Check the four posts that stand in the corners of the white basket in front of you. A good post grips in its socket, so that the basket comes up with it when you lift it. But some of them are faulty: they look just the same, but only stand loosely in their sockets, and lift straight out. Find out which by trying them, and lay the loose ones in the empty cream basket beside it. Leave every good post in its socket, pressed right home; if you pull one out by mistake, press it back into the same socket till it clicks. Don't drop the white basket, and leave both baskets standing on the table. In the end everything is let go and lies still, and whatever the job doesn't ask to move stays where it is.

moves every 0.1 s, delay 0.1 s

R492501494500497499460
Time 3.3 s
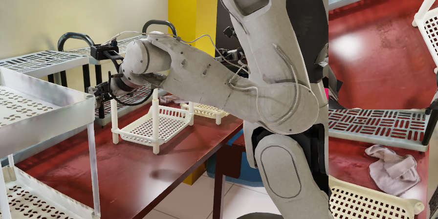C520 R550578621407523528529501596121e654565539 L460580477448560560577502564120e564564416

R485502489500495498460
R472502479500490496460
R462503471501487495468
R454501466501484495480
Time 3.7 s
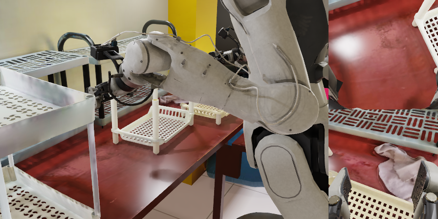C520 R542580614406528519519500598070e653567543 L460580477448560560577502564120e564564416

R451502464501483495492
R450502464501483495500
R450503463500483494500
R450502463500483494500
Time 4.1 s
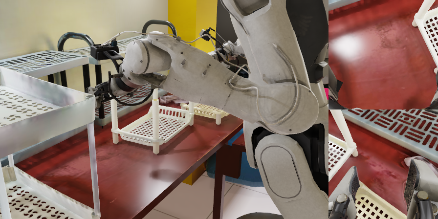C520 R523582599407536496495499600057e645571556 L460580477448560560577502564120e564564416

R450502464501484495500
R456501469501486496500
R462500473501487496500
R472500481500490497500
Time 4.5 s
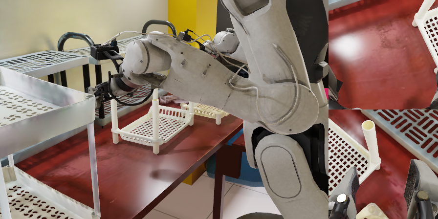C520 R504584585413544477474500597057e630575567 L460580477448560560577502564120e564564416

R480499487500493498500
R490500494500497499500
R496499498
hold
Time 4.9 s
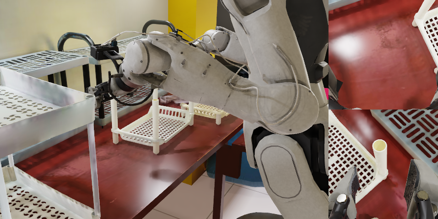C520 R498584581417546470466500594057e621575571 L460580477448560560577502564120e564564416

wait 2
R492506496
R485512492
R480517489
R478518489
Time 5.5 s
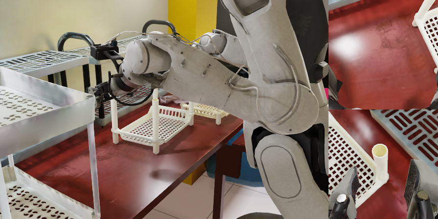C520 R494587579417546470466500594057e618575570 L460580477448560560577502564120e564564416

R483515491
R487511494
R493505498500500500460
R498501499500500500460e500499504
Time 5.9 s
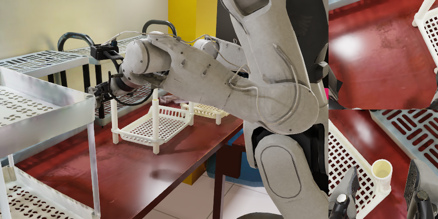C520 R487593576417546470466500594050e614576569 L460580477448560560577502564120e564564416

R500500500500500500460e502499505
R500500501501500500476
R500500501500500500481
R500500501500500500481
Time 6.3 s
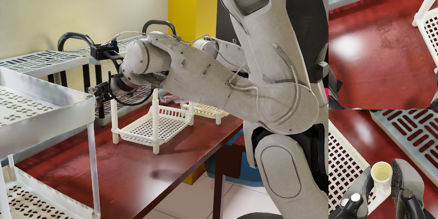C520 R487593575417546469466500594021e614576569 L460580477448560560577502564120e564564416

R500500501500501500481
R500495501
R501490500
R500487500
R499486500
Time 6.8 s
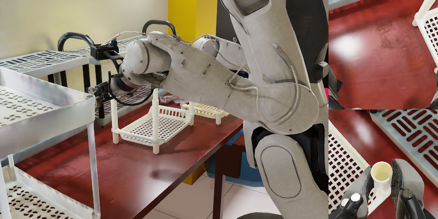C520 R487591575417546470466500594021e614576570 L460580477448560560577502564120e564564416

R499491500
R500497500
R500500500
hold
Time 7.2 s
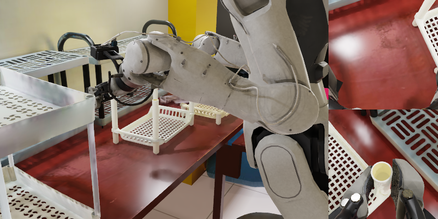C520 R487588576416546470466500594021e613576570 L460580477448560560577502564120e564564416

R501490501
R501481501500500499490
R508483505502501493490
R516490509503503488490
R523495513504504482490
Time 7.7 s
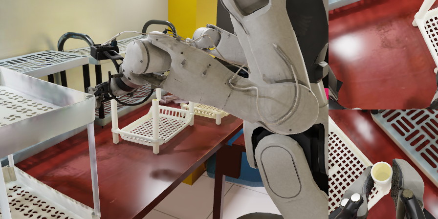C520 R490584577420553472468502595021e611575572 L460580477448560560577502564120e564564416

R528500515504505478490
R530499515505505477490
R531501515505505476490e500472555
R531502516505505477490e510447583
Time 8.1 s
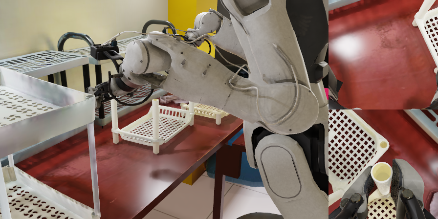C520 R503584582441578480477507597021e608570581 L460580477448560560577502564120e564564416

R536508523507504475490
R537512524507504475490
R537513525507505476490
R540518525507505476490e495438535
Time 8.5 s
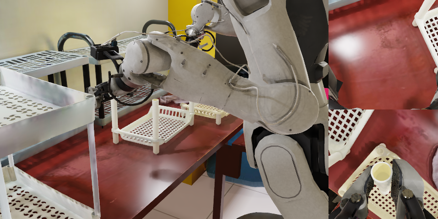C520 R517588588471595488487509599021e610547609 L460580477448560560577502564120e564564416

R541521526506505476490e492445525
R541525527506505477490
R541528527506505478490
R538530521504505480490
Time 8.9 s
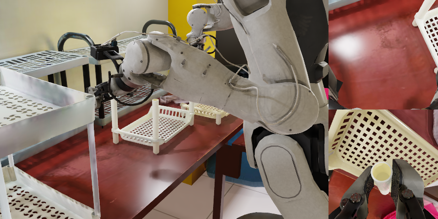C520 R534598597504600496496504600020e607528618 L460580477448560560577502564120e564564416

R532529518504504483490
R521524511503502489490
R511520506501501494490
R504511502e495495500
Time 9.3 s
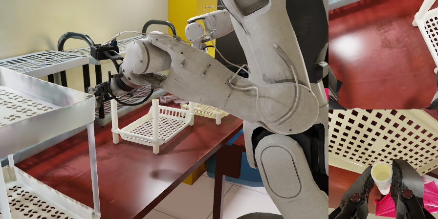C520 R545609603524597499501500600020e603524619 L460580477448560560577502564120e564564416

R502505500e497493501
R500499502
hold
hold
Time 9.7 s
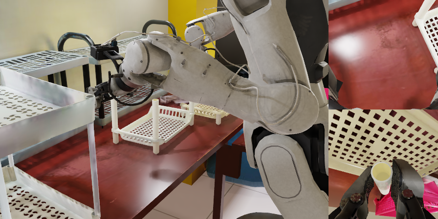C520 R546611603525597499501500600020e602523619 L460580477448560560577502564120e564564416

hold
R500508501
R500516503
R502523503
R502527503e490501498
R502524501e489498498
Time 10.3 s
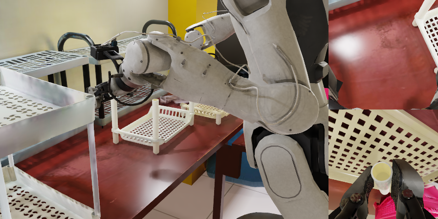C520 R546617604525597499502501600020e601525618 L460580477448560560577502564120e564564416

R502517502
R500513501
R501513500
R501509499500499500514
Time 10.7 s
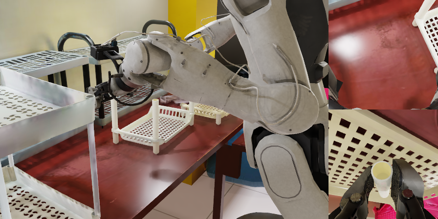C520 R546624605525597499502500600020e597525617 L460580477448560560577502564120e564564416

R501504499500499500514e496497500
R501501500500499500511e497496500
hold
hold
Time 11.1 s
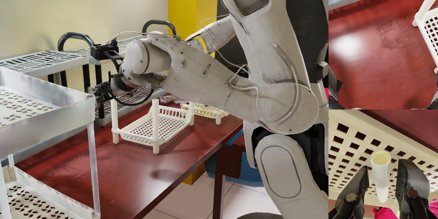C520 R546626605525597499501500600033e597525617 L460580477448560560577502564120e564564416

hold
hold
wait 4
R500490500
R500480500
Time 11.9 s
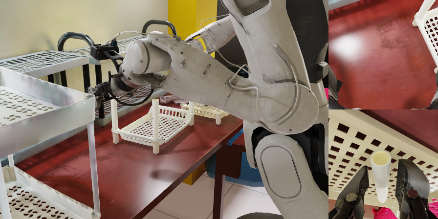C520 R546625604525597500500500600033e598524617 L460580477448560560577502564120e564564416

R498465495499500505500
R497455489498498510500
R496459483496495517500
R496467478494494523500e550483505
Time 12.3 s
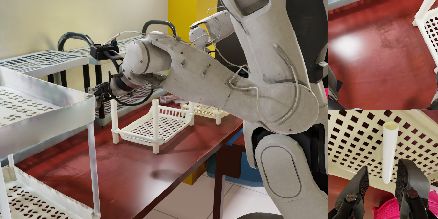C520 R546611601515599498497503600033e606518620 L460580477448560560577502564120e564564416

R498475475494494524524e552489501
R498479475494494523524
R496482475494493523514
R496484476494494523500
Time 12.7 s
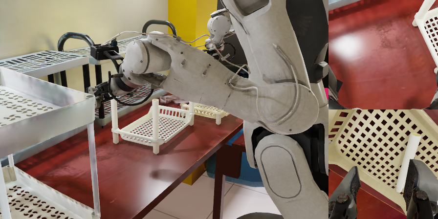C520 R544601591481598489485509599055e626514620 L460580477448560560577502564120e564564416

R495485475493494523500
R495487475493494522500
R494488476494494522500
R494488477494494522500
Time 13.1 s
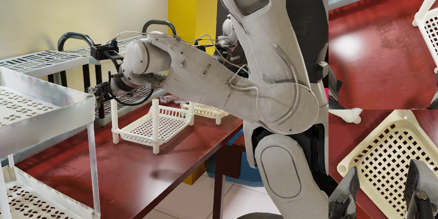C520 R540595581450583477472510595056e641513616 L460580477448560560577502564120e564564416

R494488477493494522500
R494489477493494521500
R494490477494494521500
R493491478494494521500
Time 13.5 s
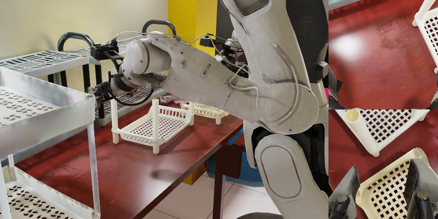C520 R536588571428559464459506591056e648513613 L460580477448560560577502564120e564564416

R495493481494495518500
R495495483495496515500
R496497488497497511500
R497499491498497508500
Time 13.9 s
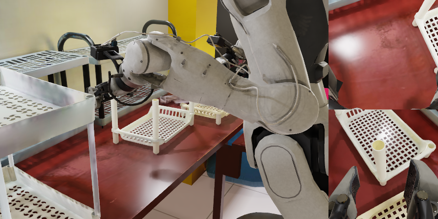C520 R533584563418535455452501588056e645515614 L460580477448560560577502564120e564564416

R498500496499499504500
hold
hold
hold
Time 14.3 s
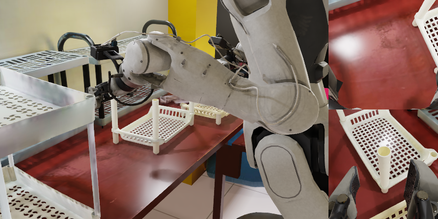C520 R532584562417530453450500587056e642517615 L460580477448560560577502564120e564564416

R493507497
R487512494
R482516490
R480519488
R485515490
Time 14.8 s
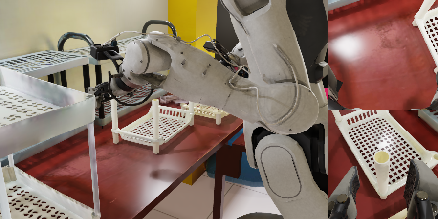C520 R526589559417530453451500587056e635521617 L460580477448560560577502564120e564564416

R489510493
R494505498500500500460
R498501500500500500460
R499500501500500500460
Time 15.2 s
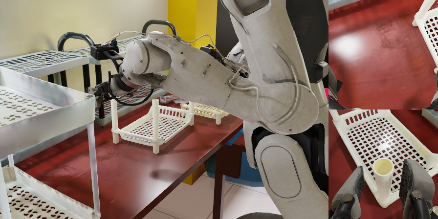C520 R523592556417530453450500587033e629524618 L460580477448560560577502564120e564564416

R499500501500500500477
R499500501500500500481
R500500501500500500481
R500500500500500500481
R500495500
R500489500
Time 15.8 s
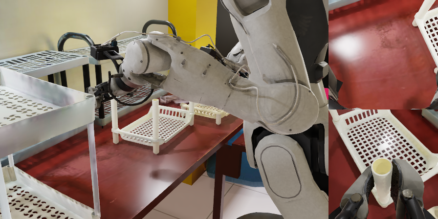C520 R523592556418531452450500587020e629524618 L460580477448560560577502564120e564564416

R499486500
R499486500
R500492500
R500497500
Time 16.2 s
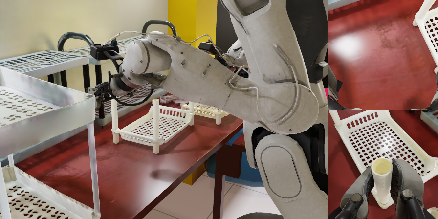C520 R523588556417531452450500587020e631522618 L460580477448560560577502564120e564564416

hold
hold
R500490500
R500482501
R501483505501502495490
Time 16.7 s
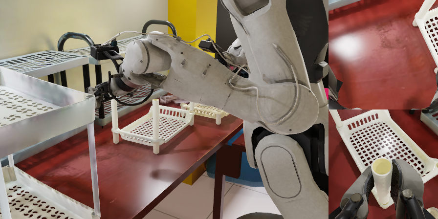C520 R523585556418531452450500587020e632521618 L460580477448560560577502564120e564564416

R503490509503504489490
R505494514505505484490
R505498517506507480490
R505498518506507479490
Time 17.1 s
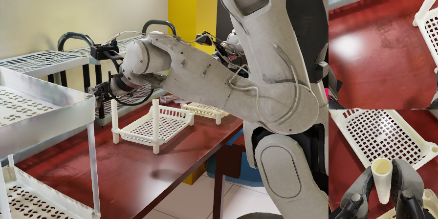C520 R525584561424550460457506590020e637517617 L460580477448560560577502564120e564564416

R505498517506506479490
R504499519506507479490
R505500518506506479490
R505503519506506479490
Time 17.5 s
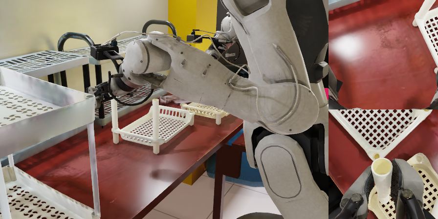C520 R529585569442577472469511595020e633514619 L460580477448560560577502564120e564564416

R504506521507506479490e472503506
R505510522507506479490e469505505
R507514521505507479490
R508519522505507478490
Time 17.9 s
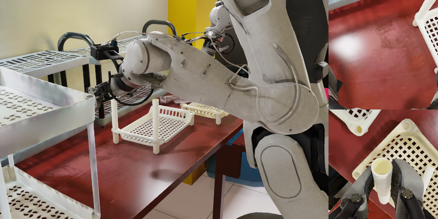C520 R533589578468594485482510598020e621514621 L460580477448560560577502564120e564564416

R507521525506507478490
R509525525506507478490
R509528526506507478490
R508530522505506481490
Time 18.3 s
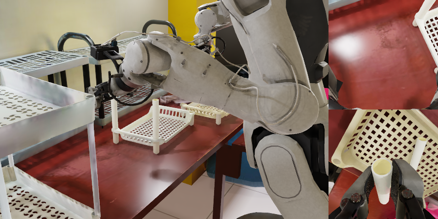C520 R537598588500600495495505600020e607515621 L460580477448560560577502564120e564564416

R507530518504505484490
R507526511503503489490
R504521506502502494490e483498496
R502511503e490495498
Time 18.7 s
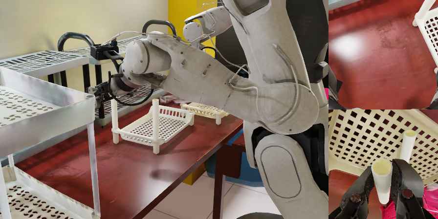C520 R539609594519598499501501600020e596517618 L460580477448560560577502564120e564564416

R500502504
hold
hold
hold
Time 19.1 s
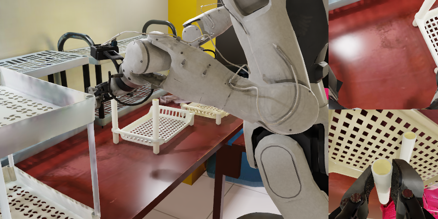C520 R540610595520598500502500600020e594517618 L460580477448560560577502564120e564564416

R500509500
R499517500500499500490
R501524499
R501527499
R502524499
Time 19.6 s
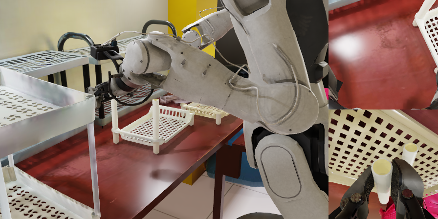C520 R539617595520598500501500600020e592519617 L460580477448560560577502564120e564564416

R502519500e493503497
R501515500e493500497
R501512501
R500507500500500500515
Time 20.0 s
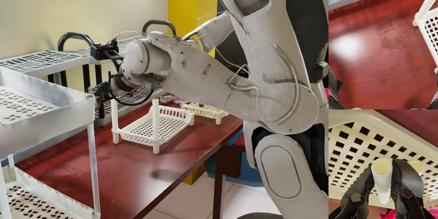C520 R539624595520598500501500600020e590521616 L460580477448560560577502564120e564564416

R501504499500500500515
R500501499500500500511
hold
hold
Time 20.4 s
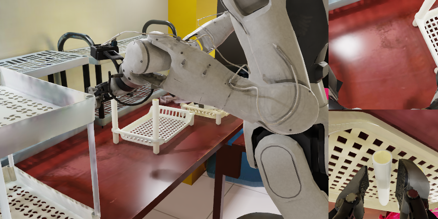C520 R539625595520598500501500600033e590522616 L460580477448560560577502564120e564564416

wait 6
R501491500
R501481500
R496466495499499503500
R493457489498498505500
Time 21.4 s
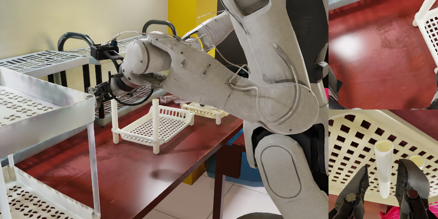C520 R540621594520598500501500600033e591520616 L460580477448560560577502564120e564564416

R487462473497495510500
R483471459496493515500
R482478450494492517523
R481481449494492518523
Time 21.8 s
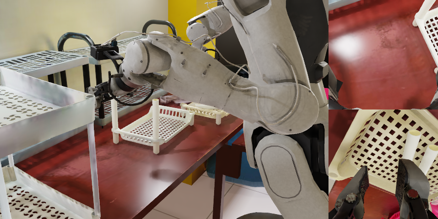C520 R535607581504600496494505600038e595515618 L460580477448560560577502564120e564564416

R481483449494492518514
R482484449494492518500
R481485450494492518500
R481485449494491518500
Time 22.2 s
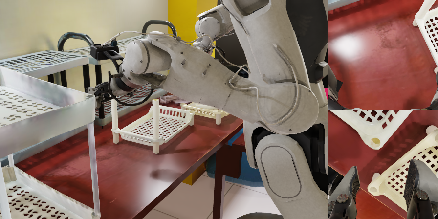C520 R526600561479597487481509598056e596517618 L460580477448560560577502564120e564564416

R481486450494491518500e496521495
R481486451494491518500e495524493
R481487450493492518500
R480486450493491518500
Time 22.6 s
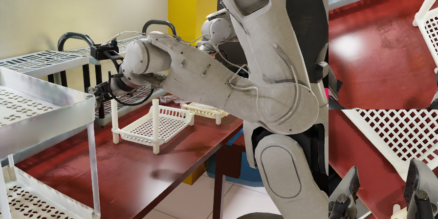C520 R517595541456586475466510594056e593524616 L460580477448560560577502564120e564564416

R481487451493491518500
R481487452494491519500
R482489453494491518500
R481489454494492517500e487526483
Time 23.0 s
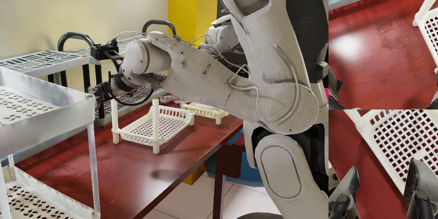C520 R508588521437568461452507588056e588532612 L460580477448560560577502564120e564564416

R483492461495493515500e490525483
R486493466495494512500
R489494476496496509500
R493496481497497507500
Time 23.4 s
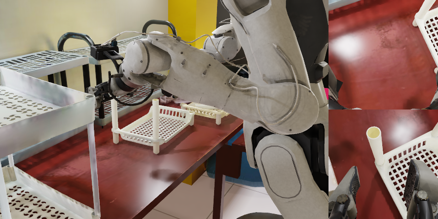C520 R501584506429551451444502583056e583539606 L460580477448560560577502564120e564564416

R496499491499498504500
R500500497
hold
hold
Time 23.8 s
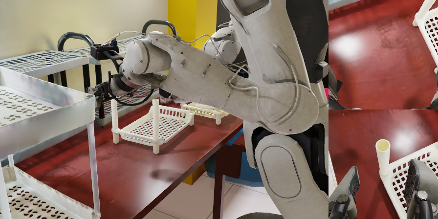C520 R500584503428546448442500581056e581541603 L460580477448560560577502564120e564564416

hold
R493505495
R487511491
R483517487
R481520486
R485516488
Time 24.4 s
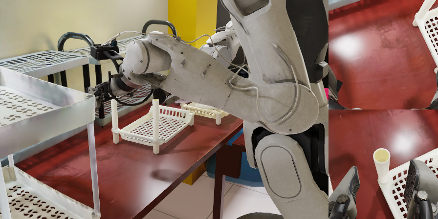C520 R494589499428546448442500581056e578544599 L460580477448560560577502564120e564564416

R489511492
R495505496500500500460
R498502498500500500460
R500500499500500500460
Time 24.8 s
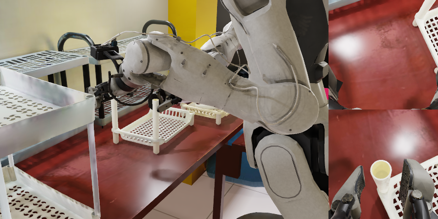C520 R491593496428546448442500581033e575546595 L460580477448560560577502564120e564564416

R500500500500500500477
R500500500500500500481
R500500500500500500481
R500500500500500500481
R500495500
R500490500
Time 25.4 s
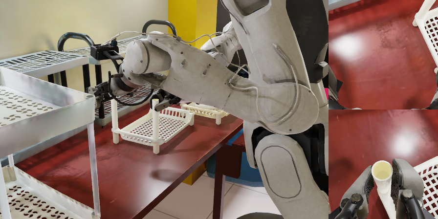C520 R491592496428546448441500581020e575546595 L460580477448560560577502564120e564564416

R499487500e502500502
R499487501e502500502
R500492500
R500497500
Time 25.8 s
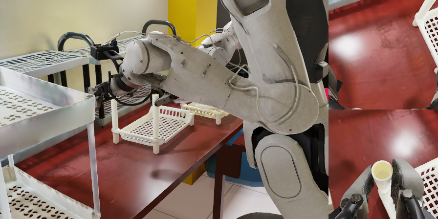C520 R491588496428546448441500581020e575546596 L460580477448560560577502564120e564564416

hold
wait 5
R500490501
R500481502
R505482512501502496490
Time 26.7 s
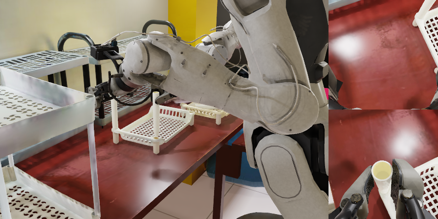C520 R491585496428547448442500581020e575544597 L460580477448560560577502564120e564564416

R512491523502504491490
R518497537504505487490
R523500547506507484490
R524500552506508483490e524486522
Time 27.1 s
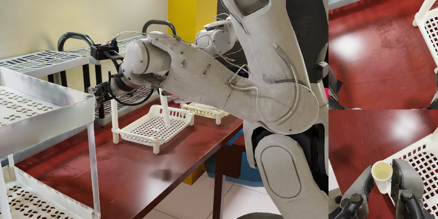C520 R497583508434561455447506585020e579539603 L460580477448560560577502564120e564564416

R526499551506508482490e525488520
R526501552505508482490
R525501553505508483490
R525503555506508483490
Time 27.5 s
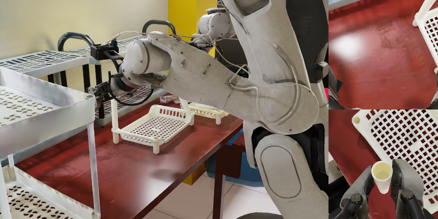C520 R509585529450581468460511591020e588532611 L460580477448560560577502564120e564564416

R525504555506508483490
R526506556506508483490
R526508557506508483490e523491508
R526510557506507484490e522493507
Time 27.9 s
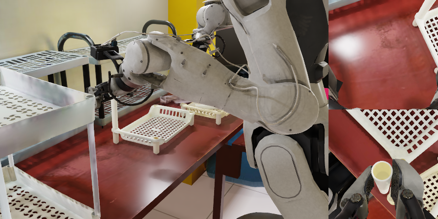C520 R521587552471594480473512596020e597525617 L460580477448560560577502564120e564564416

R527513557505507484490
R528515559505507484490
R528517559505507485490
R529519558505507486490
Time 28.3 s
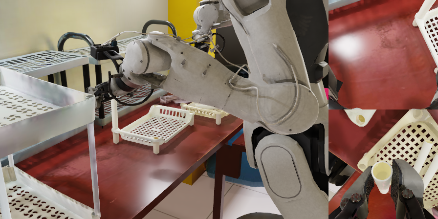C520 R533592576492599489485509598020e605522619 L460580477448560560577502564120e564564416

R530520557505507486490
R530520558505507486490e508490502
R529520558505507486490e504490502
R526521552505506488490
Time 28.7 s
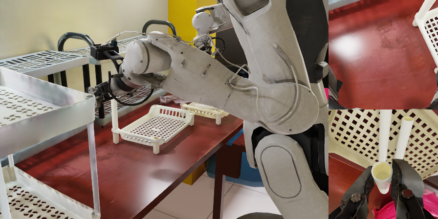C520 R545600599512599496495505600020e610519620 L460580477448560560577502564120e564564416

R523523544504505489490
R516522528502503493490
R508520514501502496490
R503512505e492495500
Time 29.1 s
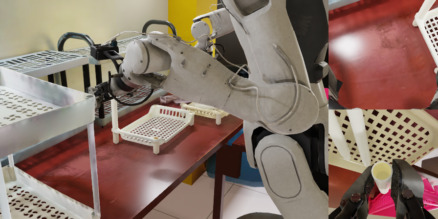C520 R552608614524597499502501600020e610519620 L460580477448560560577502564120e564564416

R501505502e495493501
R500500503
hold
hold
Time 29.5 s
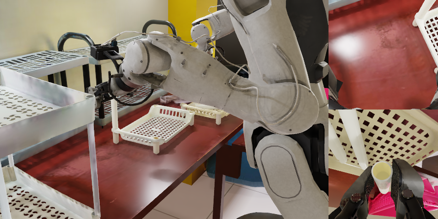C520 R553610615525597499502500600020e608518620 L460580477448560560577502564120e564564416

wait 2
R499508500
R499516500
R502524499
R503527499500499499490
R503524499e489502498
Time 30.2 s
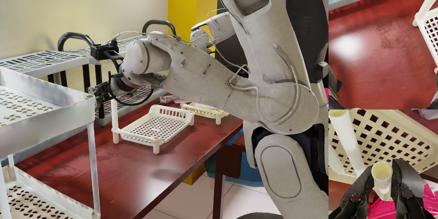C520 R552617615524597500502500600020e606520620 L460580477448560560577502564120e564564416

R502519498e490499499
R501513501
R500512500
R501508499500500500514
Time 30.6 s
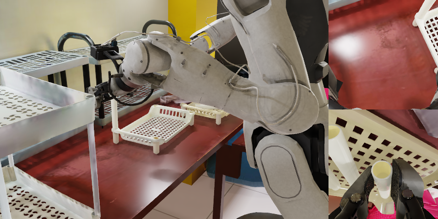C520 R552624615525597500501500600020e603521619 L460580477448560560577502564120e564564416

R502504499500500500514
R502502499500500500512
R502501499
R502501499
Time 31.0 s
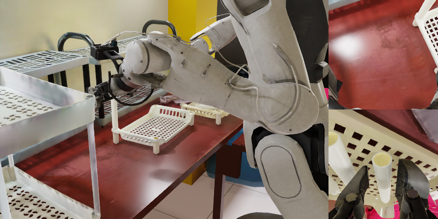C520 R552625615525597500501500600033e603522619 L460580477448560560577502564120e564564416

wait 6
R500490500
R500479500
R493465495499499502500
R486456489498498504500
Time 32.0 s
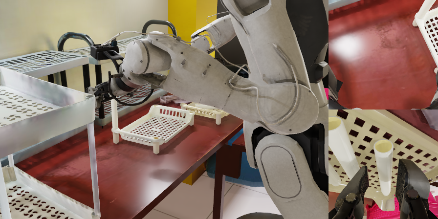C520 R553620614525597500501500600033e604520620 L460580477448560560577502564120e564564416

R473463475497496510500
R463474464496495514500
R459481456495494515523
R457483455495493516523e489497499
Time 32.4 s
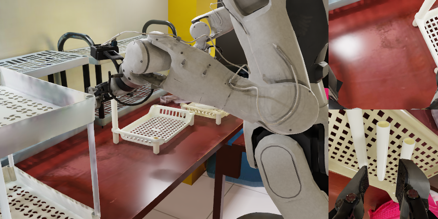C520 R542608603511599496495504600038e606516620 L460580477448560560577502564120e564564416

R457484453495492516514
R458484454495493516500
R457485454494493517500
R459486454494492517500
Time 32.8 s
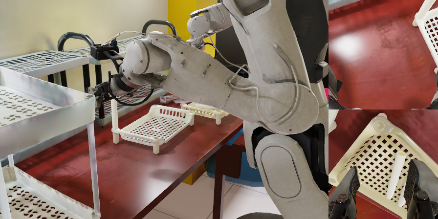C520 R524602584487599489484509598056e601516620 L460580477448560560577502564120e564564416

R459487454494492517500e487517494
R459487454494493517500e486521493
R460488453494493517500
R460488454494492517500
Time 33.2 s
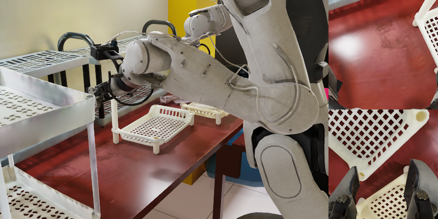C520 R507596566464591479471511595056e596522617 L460580477448560560577502564120e564564416

R460488455494492517500
R460488457494492517500
R460489457494492517500e482525484
R460489457494493517500e482528481
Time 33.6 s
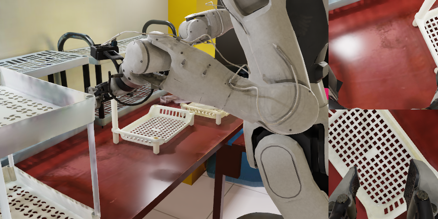C520 R489591548445577466457509590056e588528613 L460580477448560560577502564120e564564416

R461490456493493517500
R461489457494493517500
R467492464495494514500
R472493469496495512500
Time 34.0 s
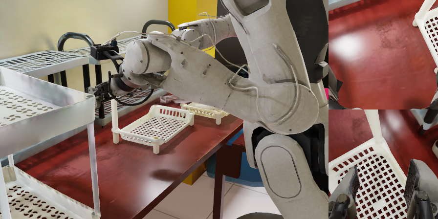C520 R473586531432557454446504584056e580537605 L460580477448560560577502564120e564564416

R478495478497496509500e488515483
R484497482498497506500e492513485
R491498492498499503500
R497499497
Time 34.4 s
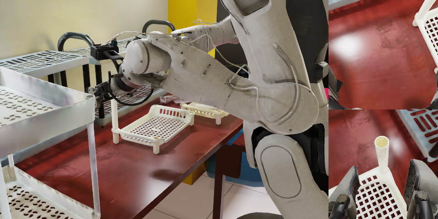C520 R465584522428547448442500581056e575541599 L460580477448560560577502564120e564564416

hold
hold
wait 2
R493506494
R487512490
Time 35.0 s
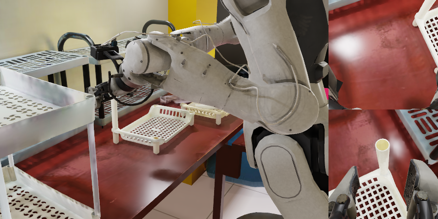C520 R464584522428546448442500581056e574542597 L460580477448560560577502564120e564564416

R483518486
R480520486
R485516488
R490512492
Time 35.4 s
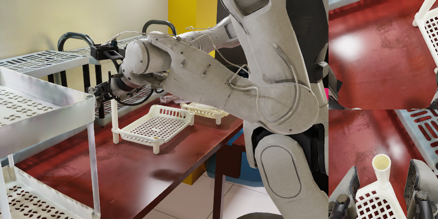C520 R457590516428546448441501581056e568544590 L460580477448560560577502564120e564564416

R495506497500500500460
R499503499500500500460
R500501500500500500460
R500501500501500500477
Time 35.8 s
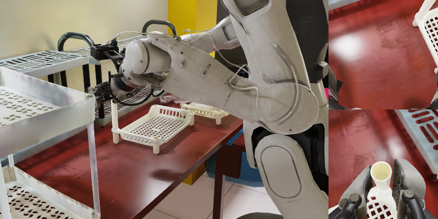C520 R455592515428546448441501581022e566545587 L460580477448560560577502564120e564564416

R500501500501500500481
R500501500500500500481
R500501500500500500481
R500496500
R500490500
R500486500
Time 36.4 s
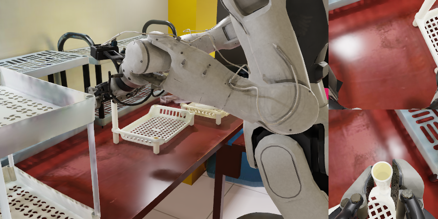C520 R455592515428546448441500581020e566544588 L460580477448560560577502564120e564564416

R499484501
R499490501
R499494501e502503499
R499497501e502504499
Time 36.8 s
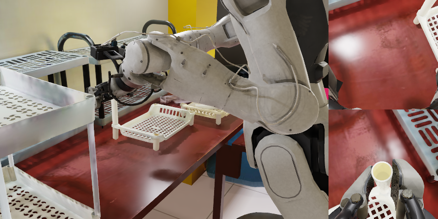C520 R455588515428546448441500581020e566543589 L460580477448560560577502564120e564564416

hold
hold
hold
R500504500
R500509500
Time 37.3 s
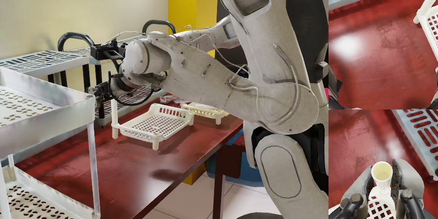C520 R455588515428546448441500581020e567544588 L460580477448560560577502564120e564564416

R500512500
R500510499
R500508499
R500508499
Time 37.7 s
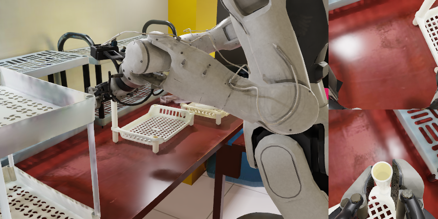C520 R455592515428546448442500581020e567545587 L460580477448560560577502564120e564564416

R500505499500500500537
R501503499500500499537
R501503500501500499530
R500501499500500500510
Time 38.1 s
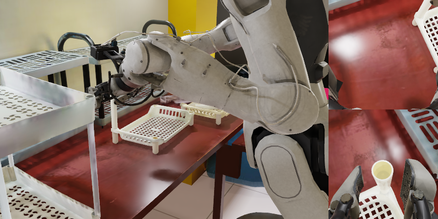C520 R455593515428546448442500581051e567546587 L460580477448560560577502564120e564564416

R500500499
hold
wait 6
R504491503
R508483506
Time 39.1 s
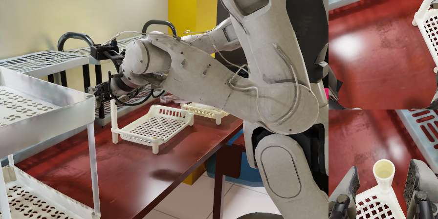C520 R456593515428546448442500581056e568546588 L460580477448560560577502564120e564564416

R515466512
R522455517
R523453518
R524458518
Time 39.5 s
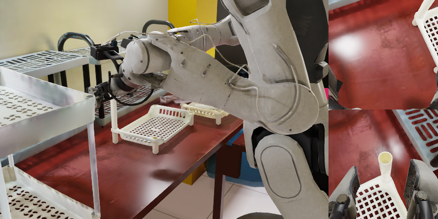C520 R463580520428546448442501581056e573542596 L460580477448560560577502564120e564564416

R518469513e518496516
R512478510e513500509
R507490504
R503498501
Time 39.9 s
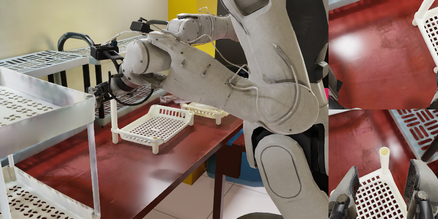C520 R469568525428546448442500581056e579540603 L460580477448560560577502564120e564564416

hold
hold
hold
hold
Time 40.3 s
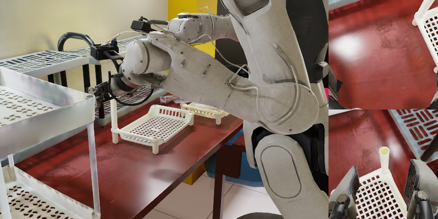C520 R469568525428546448442500581056e579540603 L460580477448560560577502564120e564564416

hold
hold
hold
hold
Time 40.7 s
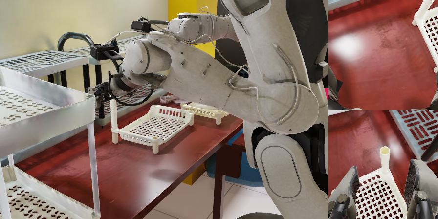C520 R469568525428546448442500581056e579540603 L460580477448560560577502564120e564564416

hold
hold
hold
hold
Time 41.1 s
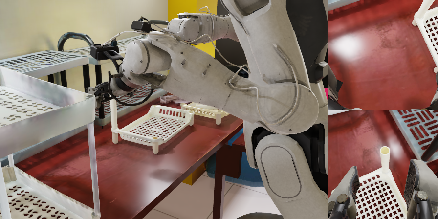C520 R469568525428546448442500581056e579540603 L460580477448560560577502564120e564564416

done
